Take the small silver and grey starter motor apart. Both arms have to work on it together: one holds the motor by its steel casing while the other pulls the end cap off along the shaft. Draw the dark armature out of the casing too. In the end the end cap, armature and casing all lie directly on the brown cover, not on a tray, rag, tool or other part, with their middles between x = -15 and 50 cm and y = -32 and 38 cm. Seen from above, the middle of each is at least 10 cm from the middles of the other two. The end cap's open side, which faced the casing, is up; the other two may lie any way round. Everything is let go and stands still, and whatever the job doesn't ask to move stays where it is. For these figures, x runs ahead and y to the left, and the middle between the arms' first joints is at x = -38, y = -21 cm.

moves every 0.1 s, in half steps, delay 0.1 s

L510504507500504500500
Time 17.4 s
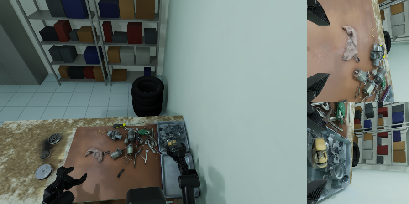C546 R551784412484528595599499517103e565777267 L386784356529559576593501463104e423777254

L519506515500508498500
L542514534502518498500e472492493
L560518549504528498500e460490494
L579532556502538496472
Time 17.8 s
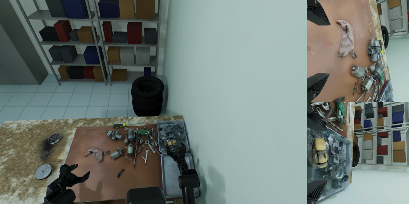C546 R551784412484528595599499517103e565777267 L394786362539556573588501452104e420776256

L593536569504542494472
L600532577504544494476e459488552
L598530579504544496489e453482562
L579526566504536498500
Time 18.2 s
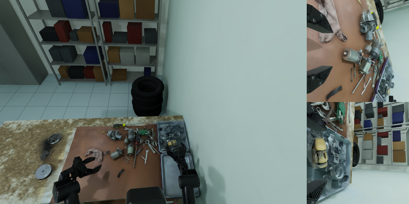C546 R551784412484528595599499517103e565777267 L414794376562553559569500428076e414774263

L565520557504530496500
L542510538504520498500
L525504523502512498500
L509500511
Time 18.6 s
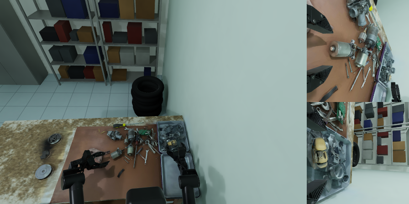C546 R551784412484528595599499517103e565777267 L423797384571550550557500418076e411772272

L504498504e490496501
Le490496497
hold
hold
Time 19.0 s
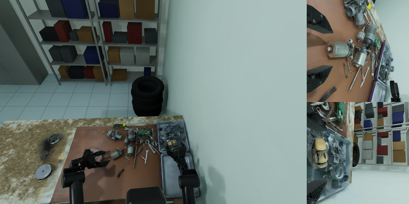C546 R551784412484528595599499517103e565777267 L424797385572550549556500417076e410771273

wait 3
L504504504
L508506506
L517512513500502500493
L525516521500502500493
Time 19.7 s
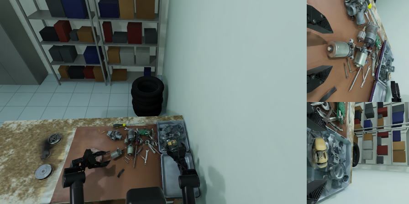C546 R551784412484528595599499517103e565777267 L425798386572550549556500417074e410772274

L535520526500502500494
L541522528
L537520524
L531516520
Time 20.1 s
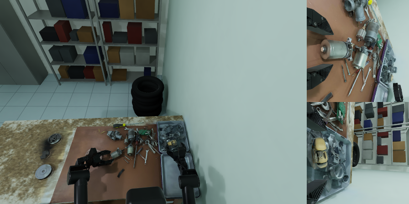C546 R551784412484528595599499517103e565777267 L432803390572550548556500417069e413772277

L519508513
L512504507
L504500504502500500460e492496500
L502500502500500500460e490496499
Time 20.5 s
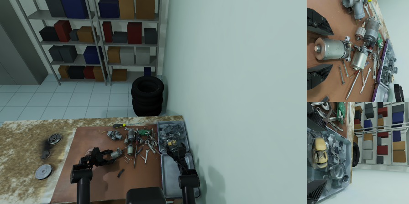C546 R551784412484528595599499517103e565777267 L435804392572550548556500417060e414772279

L498502500500500502460
L500502500500500500460
L500502500500500500460
L500502500500500500460
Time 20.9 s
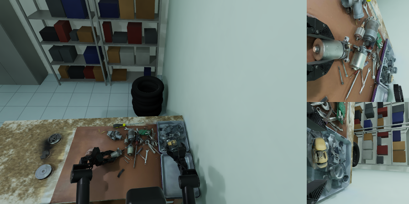C546 R551784412484528595599499517103e565777267 L435804392572550548556500417048e413772278

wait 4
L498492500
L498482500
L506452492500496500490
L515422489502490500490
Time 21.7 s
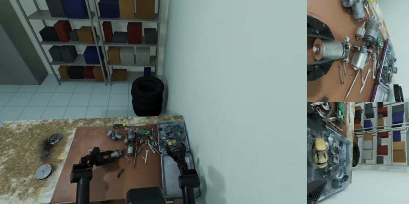C546 R551784412484528595599499517103e565777267 L434802391571552548557498418048e414773276

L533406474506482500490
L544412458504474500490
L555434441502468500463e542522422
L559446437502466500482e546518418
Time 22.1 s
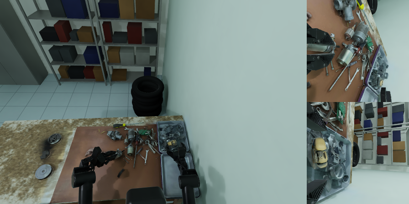C546 R551784412484528595599499517103e565777267 L440785385559551563573501431005e419776268

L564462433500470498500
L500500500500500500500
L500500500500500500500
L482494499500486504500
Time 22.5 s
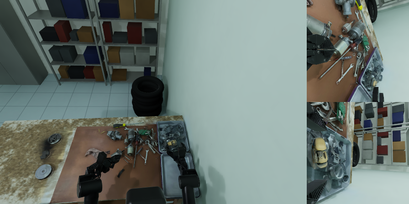C546 R551784412484528595599499517103e565777267 L443783381550552569580501441000e424778260

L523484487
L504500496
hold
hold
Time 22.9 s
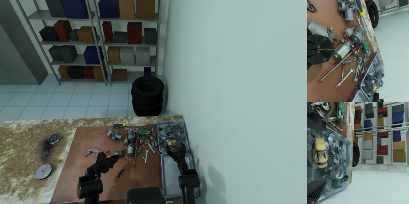C546 R551784412484528595599499517103e565777267 L446781379550551570581501441000e424778260

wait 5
L490502501500504500540
L480504501500508500540
L448510503500516500540
L426514506500524500540e423476512
L401524509500524500538e413470520
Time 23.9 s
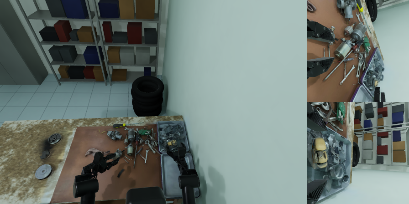C546 R551784412484528595599499517103e565777267 L439783379560550562572499431049e418775261

L397528509500526502526
L417536508500520502513
L442540507500512502500
L472538503
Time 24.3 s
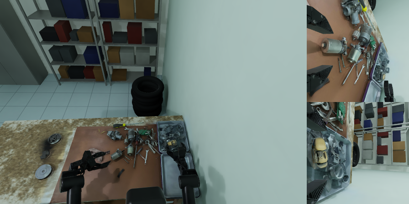C546 R551784412484528595599499517103e565777267 L424790379569550552560500420075e406771264

L488534503
L498520502
L500510500
hold
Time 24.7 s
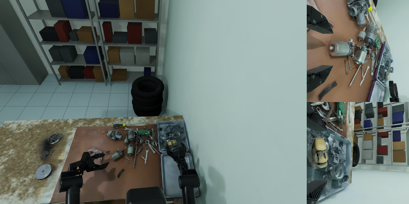C546 R551784412484528595599499517103e565777267 L423795380569550552560500420075e406771265

hold
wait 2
L504504504
L508506508
L517510517500502500494
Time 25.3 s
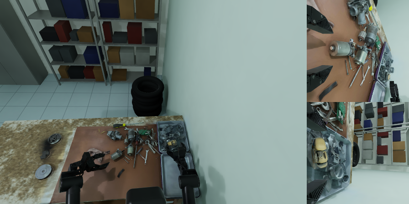C546 R551784412484528595599499517103e565777267 L423796380569550552560500420075e406771266

L525512523500504500494
L533518528500502498495
L537520530
L541522528
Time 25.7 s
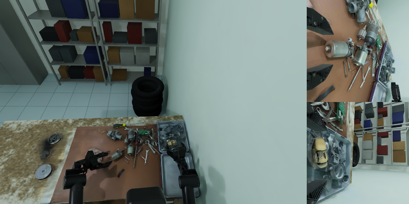C546 R551784412484528595599499517103e565777267 L429800385570550551559499420070e408771269

L539520528
L531516524
L523510519
L513504513
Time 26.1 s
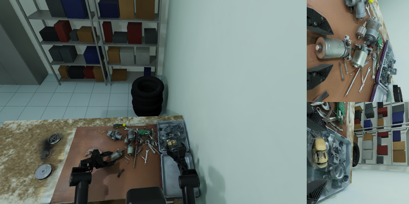C546 R551784412484528595599499517103e565777267 L435804389570550551559499419070e411772272

L508500506
L502498502502500500460
L500498502502500500460
L500498502500500500460
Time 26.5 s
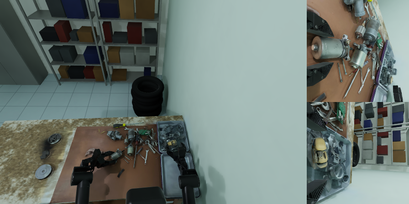C546 R551784412484528595599499517103e565777267 L436804390570550551559500419047e412772273

L500500500500500500460
L500500500500500500460
L500500500500500500460
hold
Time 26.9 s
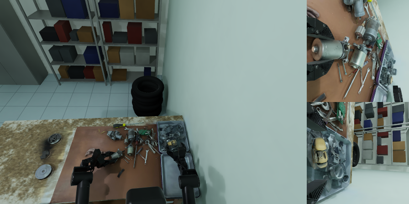C546 R551784412484528595599499517103e565777267 L436804390570550551559500419048e412772273

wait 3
L500494500
L500488500
L500474500
L500458502
L504436498504496500490
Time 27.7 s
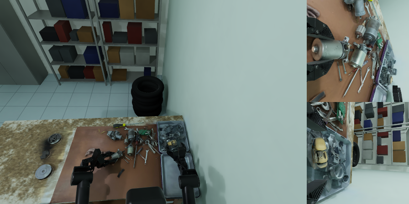C546 R551784412484528595599499517103e565777267 L437802389570551550559498419048e412773272

L510422493504492500490
L527422477504484500490
L538428466504476500490
L553434451504472500490
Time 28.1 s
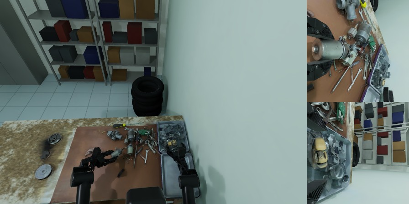C546 R551784412484528595599499517103e565777267 L440789385562551559569499428048e416775267

L559440443504468500490
L563450443504470498490
L559458449502474496490e541508448
L546466462502480496490e520502465
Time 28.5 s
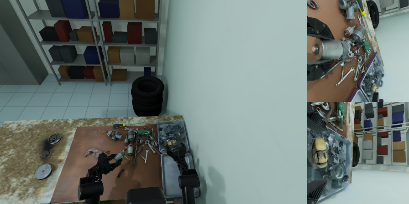C546 R551784412484528595599499517103e565777267 L449780376546551573585499447048e426778256

L536472472502488500490
L519482485502494500490
L512484495
L504490500
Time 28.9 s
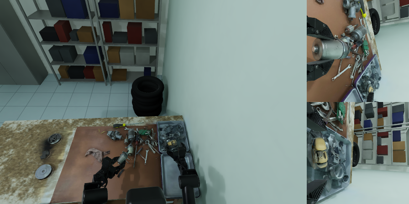C546 R551784412484528595599499517103e565777267 L454778372542551575588499452048e429778252

L502490502
L502490502
L502490502
L502490502
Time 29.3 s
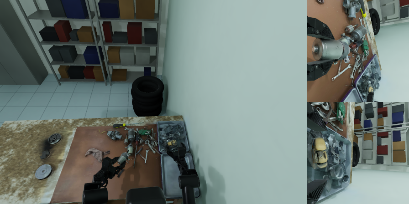C546 R551784412484528595599499517103e565777267 L454778371542551575588499452048e429778252

L502490502
L502488502
L502490502
L500494502
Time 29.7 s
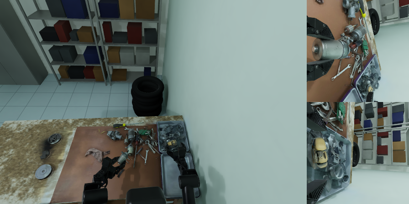C546 R551784412484528595599499517103e565777267 L454778371542551575588499452048e429778252

L500494502
L500494502
L500494502
L500494502
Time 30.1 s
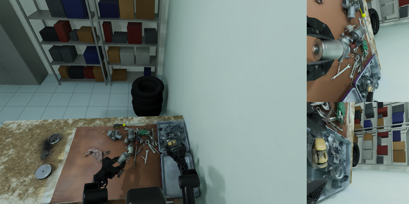C546 R551784412484528595599499517103e565777267 L454777371542551575588499452048e429778252

L500494502
hold
hold
hold
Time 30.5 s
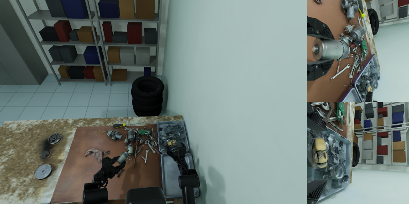C546 R551784412484528595599499517103e565777267 L454777372542550576588500452048e429778252

hold
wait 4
Re500500500
R502496502502500494500e500500498
R502490504507502488500e498500496
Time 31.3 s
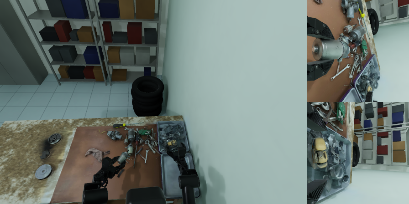C546 R551784412485528595599497516103e565778267 L454777372542550576588500452048e429778252

R496486504511500483500e496500494
R492484502513500477500e496500492
R486480499515498473500e495502490
R476474499518496469500e495502490
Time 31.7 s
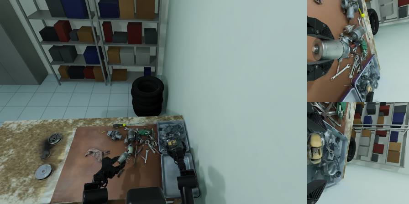C546 R551778413490520598597479514103e565778266 L454777372542550576588500452048e429778252

R462470494520494465500e493502488
R446466489522490463500e493502486
R431466484524486461500e493500486
R415468478524484457500e493500486
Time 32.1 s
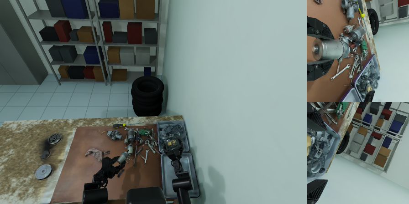C546 R542770412488506599586450513103e563778264 L454777372542550576588500452048e429778252

R399472471524480455500e493500486
R382476462524476455500e491500484
R374488451524474455500e491500484
R365496443522472457500e493500484
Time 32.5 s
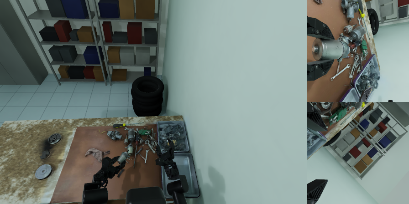C546 R520763405472493596561421512103e562778261 L454777372542550576588500452048e429778252

R363508435520470457500e493500484
R361516429520470459500e493500486
R368530425518470461500e493500486
R376536422516470463500e493500486
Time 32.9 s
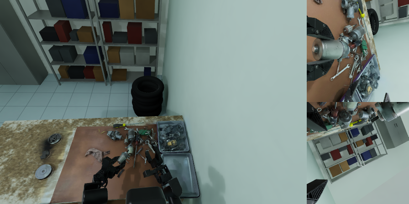C546 R492766391450491586530405508103e561778258 L454777372542550576588500452048e429778252

R390540422514472467500e495500486
R404542427510474470500e495500488
R421540436507478476500e495500490
R439534447507482480500e496500492
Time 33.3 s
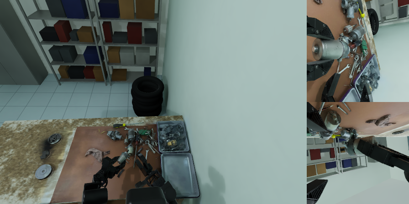C546 R472773376434497575507400502103e560778256 L454777372542550576588500452048e429778252

R456528458505486486500e498500494
R473516475502492492500e498500496
R491508489e498500498
R496502496
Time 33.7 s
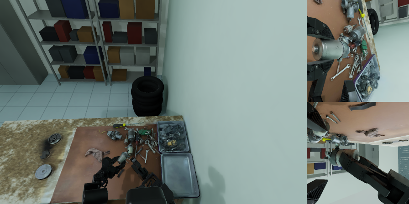C546 R466777371429500570500400500103e559778255 L454777372542550576588500452048e429778252

hold
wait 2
R496502504
R492502508
R479500517500500500488e512502537
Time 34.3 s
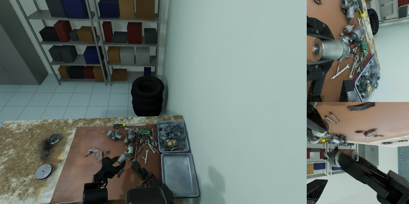C546 R466777371429500571500400500103e559778257 L454777372542550576588500452048e429778252

R471498527500500500488e513502553
R460498530502498498490
R458498536502498500495
R462498536e491498558
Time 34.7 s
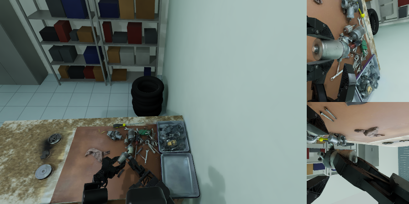C546 R459778377429500570500400500091e559778265 L454777372542550576588500452048e429778252

R466496534e503496560
R475498521
R483496511
R494498506500500500460
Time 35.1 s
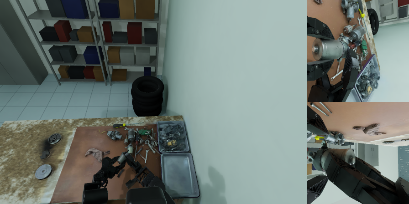C546 R454778382429500570500400500091e558778273 L454777372542550576588500452048e429778252

R498498504500500500460e513498517
R500500502500500500460e515498515
R498502500500500498460
R500502500500500498460
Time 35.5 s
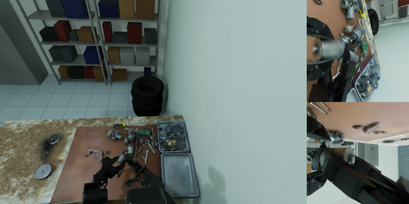C546 R454777382429500570500400500066e559778275 L454777372542550576588500452048e429778252

R500502500500500498460
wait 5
R502502504 L500500498
R504502506 L498500496
R509502516 L497500490
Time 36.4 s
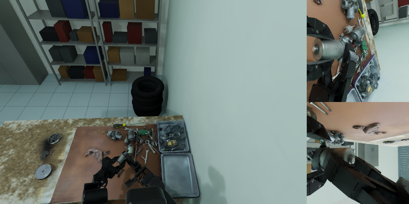C546 R453777382429500570500400500066e560777276 L454777372541550576588500452048e429778252

R517502525e530490538 L495502484
R528502539e538486548 L493502478
R526502543 L487502475e484492469
R516496535 L483504475e482490467
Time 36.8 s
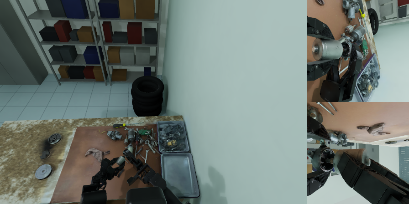C546 R457778388429501570499400501066e564776282 L453776368542549576587499452048e428777248

R520496535 L481504475
R517494527498500502490e519488529 L473512473498504502490
R511496517496500504490e521488527 L467514470498512500490
R497502490488498505490 L444526465498522502490
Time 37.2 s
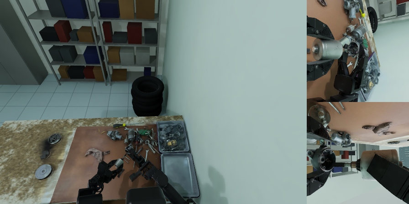C546 R460778393429502570500400503066e566774285 L450776363547549574584500446048e423775242

R490508467478496509490 L428534458498530502490e432466456
R481514441465494516490 L408542451496534504490e418460464
R480520429455492520490 L399546445494540506490
R474522419451492521490e506508460 L397544445496542504490
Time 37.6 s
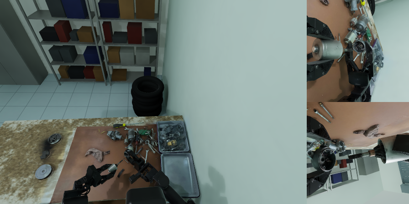C546 R456783382425513565508404528066e567775282 L437781353567548557565500424048e411769237

R476520419449494519490e506506462 L399542449496542502490
R472522414449490519490 L401540449496540502490
R472522414449490521490 L400536451498542502490
R476524419449494519490 L412530457498538502490
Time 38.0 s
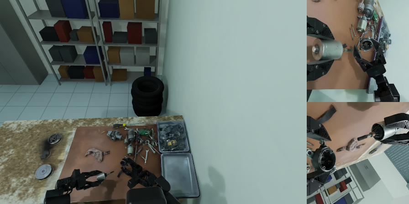C546 R451789365418525552517424563066e567777273 L419788341581549531535501406048e397762240

R476522419449494521490 L422526466496532502490e430452542
R474520417449494521490e502502470 L445516477498522500490e438452529
R476524421449494519490e505500478 L455518482496514502490
R474522419449490519490 L479510489496506500490
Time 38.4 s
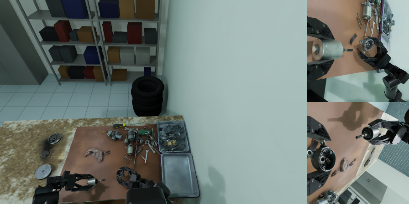C546 R446794348412530537522456587066e565778265 L408791334585550514516501401048e386754247

R474524417449492519490 L490502499e474470501
R478520431455496518490 L496500502e470462494
R479518437457494516490e501500486 L492508494
R486518457469496510490e512498503 L496508494
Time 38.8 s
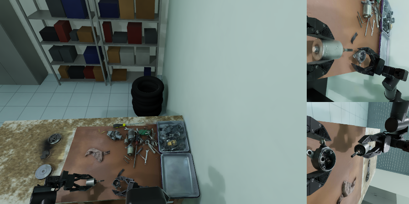C546 R440799332406528521519493598066e564778260 L407791335585550514516501401048e382750247

R493520474484498505490 L496504498e478470497
R497520488492500504490 L496502500e472462499
R500524498 L492508492
R500522502e515498523 L496508494
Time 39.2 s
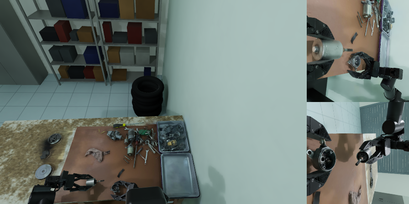C546 R440804328405528517518500598066e565777260 L407791335586550514516501401048e379745247

R500520504e519498527 L496504498
R500512504 L496502500e480470503
R500504504 L496502500e478464503
R500504502 L492510494
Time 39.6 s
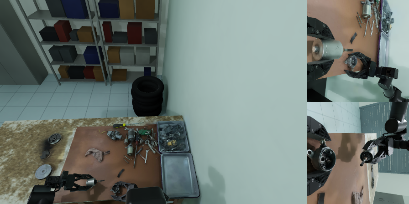C546 R439806328405527517518500598066e567777263 L407791335586550514516501401048e377743247

Re507498510 L494508496
Re507498510 L496504500
R502502502 L496502500
R502502502 L496502500
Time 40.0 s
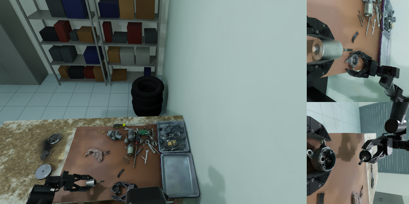C546 R439806328405527517518500598066e568777264 L407792335586550514516500401048e376741247

R502502502 L496502500
R502502502 L496500500
R502502502 L496500500
R502502502 L496500500
L496502502
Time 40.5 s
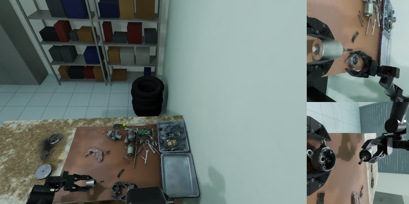C546 R439806328405527518518500598066e568777264 L407792334586550514516500401048e376741247

L496502502
hold
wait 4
R500502502500500500522
R500502502500500500522
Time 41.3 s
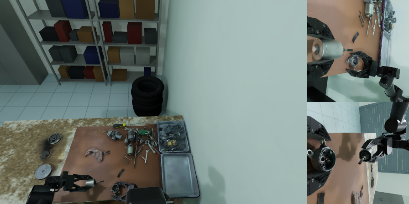C546 R439806328405527518518500598067e568777264 L406792335585550514516500401048e376741247

R500502500500500500519
R500498498500500500509
R498496500
R498496498
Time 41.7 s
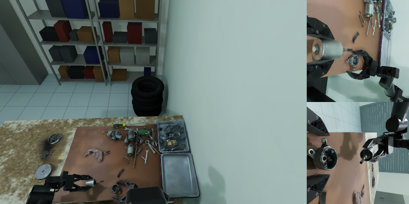C546 R440807328406528518519501598087e568777264 L406792335585550514516500401048e376741247

R498496498
R498496498
R492486500
R488476501
R474448505500498500500
R464424508502496500500e486502539
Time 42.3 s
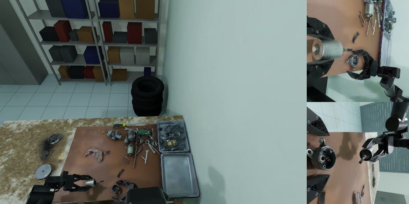C546 R438805329406530518519502598087e567777267 L406792335585550514516500401048e376741247

R459410514504488496500e480498571
R463418520503480488500
R470426531503474480460
R476438535505468474460
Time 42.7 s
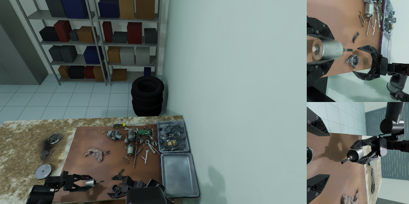C546 R432792332408540506507502600081e561775283 L406792335585550514516500401048e376741247

R482446537505468474460e464444650
R484454537505470476474e467430642
R490468532507478482487
R491476522505486488494
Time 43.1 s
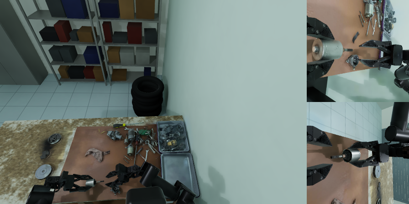C546 R430784339417555489487500599038e555766305 L406792335585550514516500401048e376741247

R494488504500492494500
R494490500e497486518
R496496494
hold
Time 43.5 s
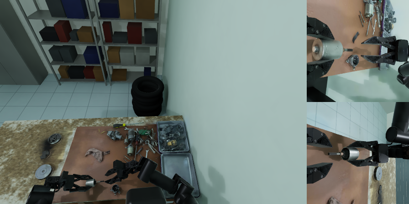C546 R430783339419557487485501599037e553762311 L406792335585550514516500401048e376741247

R496498498
R496496498
R496496498
R496496496
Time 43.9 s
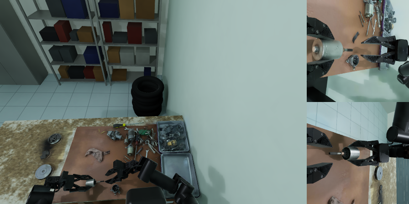C546 R430784339419557487485501599037e554762311 L406792335585550514516500401048e376741247

R496496496
R496496496
R496496496
R496496496
R496496496
R498496498
R498496498
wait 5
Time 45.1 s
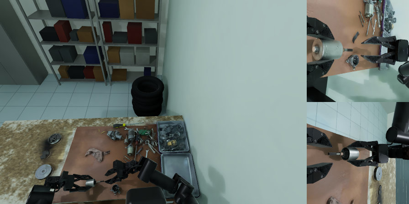C546 R430783339419557486484501599037e553762311 L406792335585550514516500401048e376741247

hold
R496504500
R492508498
R480516495
R470522492e486492509
R465528488e481490511
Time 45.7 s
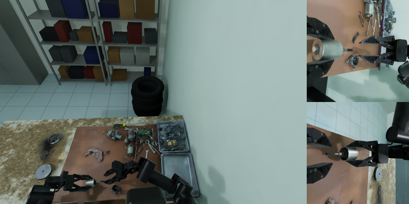C546 R426785337419556486484501599037e551762311 L406792335585550514516500401048e376741247

R464532494
R468526492
R476520493
R486512497e493488512
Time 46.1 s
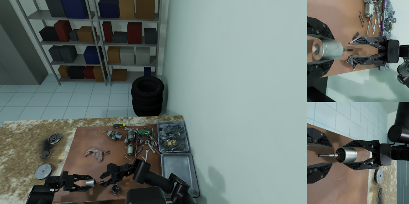C546 R419790336419557486484501599037e548760313 L406792335585550514516500401048e376741247

R494508500e501486518
R502506506502500496463
R504506504500500498463
R502504502500500500474
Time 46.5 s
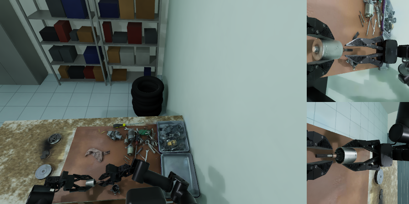C546 R418790336419557486484501599008e547759314 L406792334586550514516499401048e376741247

R500502500500500500493
R500502500500500500493
R502502500500500500493
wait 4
L496500498
L490500497
R504502500 L476500497
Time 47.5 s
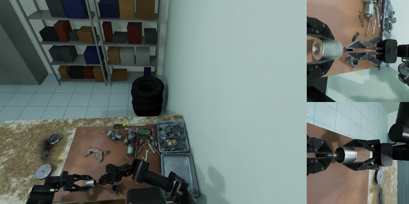C546 R418790336419557486484501599008e548759315 L406792334586550514516499401048e376740248

R506502502e509488514 L462500496e487480513
R508502504e513484519 L452500494e483476517
R508502502 L446502489
R508502502 L446504489
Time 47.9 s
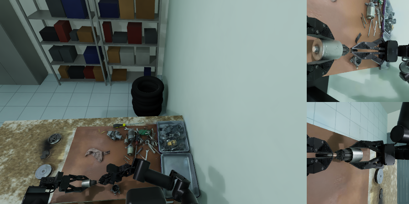C546 R420791336419557486484501599008e550758316 L397791333586550514516500401048e374738250

R506496502 L450502493
R500500500 L456506496500498500490e489484521
R498506500e505490510 L460510496500494500490e489480515
R492524496e502494506 L459526488498488502490
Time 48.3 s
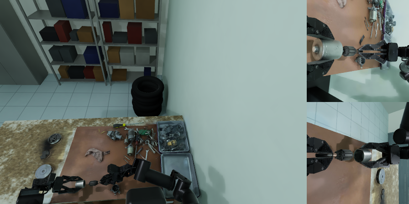C546 R421793335419557486484502599008e551758316 L388792332585549516519500402048e373738253

R492538500 L463536488498480502490
R490542495 L469542488498480500490
R488540491 L475544487498484500490
R490534493 L486538493498490500490e504508506
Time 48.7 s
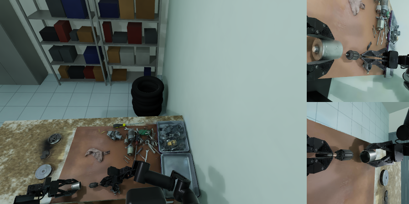C546 R420801335419558486484501599008e551758316 L381799331582550527531500405048e374738253

R494528496 L494532496e501506514
R494518500 L498526494
R494510502e500492508 L500518498
R496506500e501490512 L502510498
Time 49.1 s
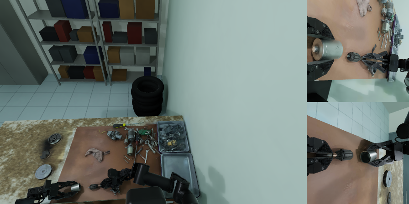C546 R418805334419557486484501599008e550759315 L380804330582550528533500406048e375740254

R502504504 L502506498
R504504506 L502504496
R502504504 L504504496e496492502
R502504504 L504504496e496492502
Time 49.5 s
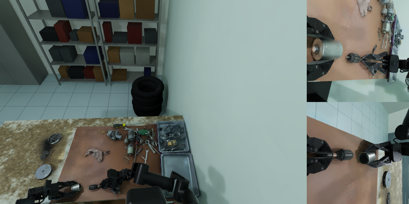C546 R418805334419557486483501599008e550758316 L380804331582550529533500406048e375741255

R502504504 L500506492
R502504504 L500504492
R502504504 L500504494
R502504504 L502504496
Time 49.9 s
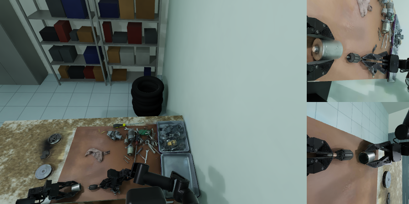C546 R418805334419557486483501599008e550758316 L380804331582550529533500406048e374740255

R502502504 L502502496
R502502502 L502502496
L500504496
L500502496
L502502496
L502504494
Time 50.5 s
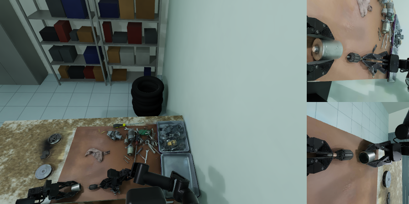C546 R418805334419557486483501599008e550758316 L380804331582550528533500406048e374740255

L500502496
L500502496
L502502496
L502502496
L502502496
L500502496
L500502496
L500502496
L500502496
L500502496
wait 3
R500502502500500500528 L500502498500500500529
R500502502500500500529 L500502500500500500529
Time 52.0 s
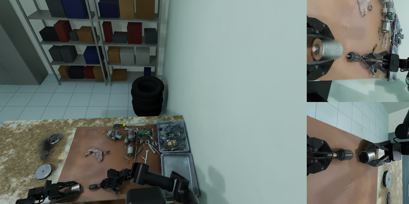C546 R419806335419557486484501599011e550758316 L380805330582550528533500406049e374740255

R498498498500500500523 L502502500500500500526
R498496494500500502509 L502502500500500500511
R496496494
R496496494
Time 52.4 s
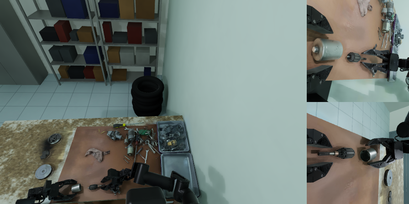C546 R419806335419557487485500599034e550758316 L380805330582550528533500406075e374740255

R496496494
R496496494
R494486498 L500490498
R494476502 L498480498
R491450512 L490456495
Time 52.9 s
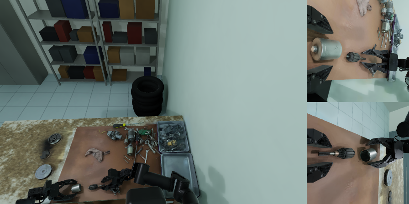C546 R419806335420558487485501599034e550757316 L380803330582550529533500406075e373737254

R487424521 L486438493
R483410527 L483426489
R483408527 L485426485
R485426519e490462532 L489444487
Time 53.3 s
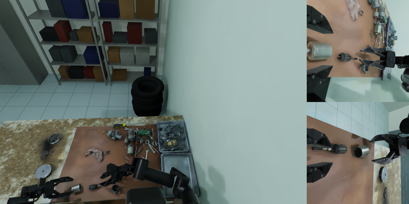C546 R418793340420558487485502599034e549753320 L377787330582549530533501406075e370728250

R487444513e495466528 L493462488
R494472508 L496480492e494476494
R496486502 L498492496e494482502
R496492498 L500504494
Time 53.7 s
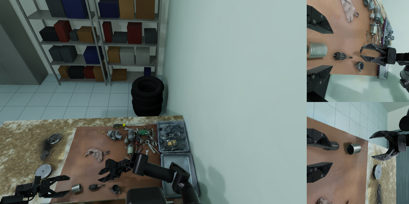C546 R417787342419557487485501599034e549749324 L376782329582550529533500406075e369723248

R494492496
R494492496
R494490496
R494490496
R494490496
R494490496
R494490496
R494492498
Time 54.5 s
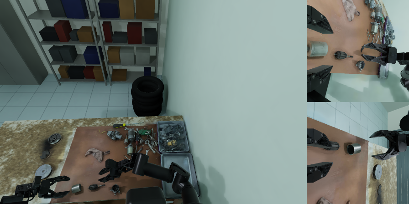C546 R417787342419557487485501599034e549749324 L376782329582550528533500406075e368722248

R496494498
R498496500
hold
hold
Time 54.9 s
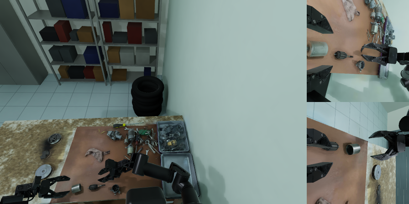C546 R417786342419557487484501599034e548749324 L376782329582550528533500406075e368722248

hold
hold
hold
hold
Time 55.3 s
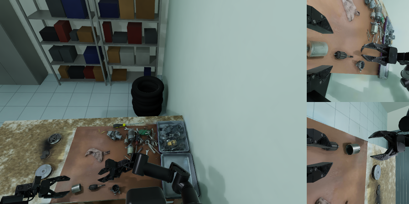C546 R417786342419557487484500599034e548749324 L376782329582550528533500406075e368722248

hold
hold
hold
hold
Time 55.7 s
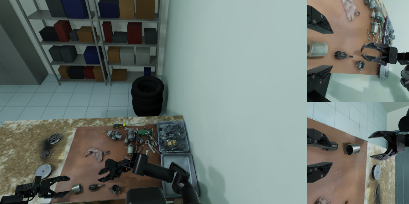C546 R417786342419557487484500599034e548749324 L376782329582550528533500406075e368722248

hold
hold
hold
hold
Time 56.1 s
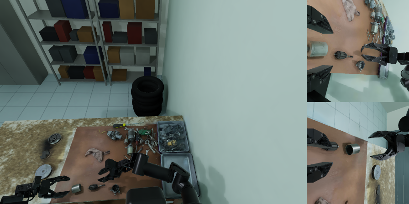C546 R417786342419557487484500599034e548749324 L376782329582550528533500406075e368722248

done
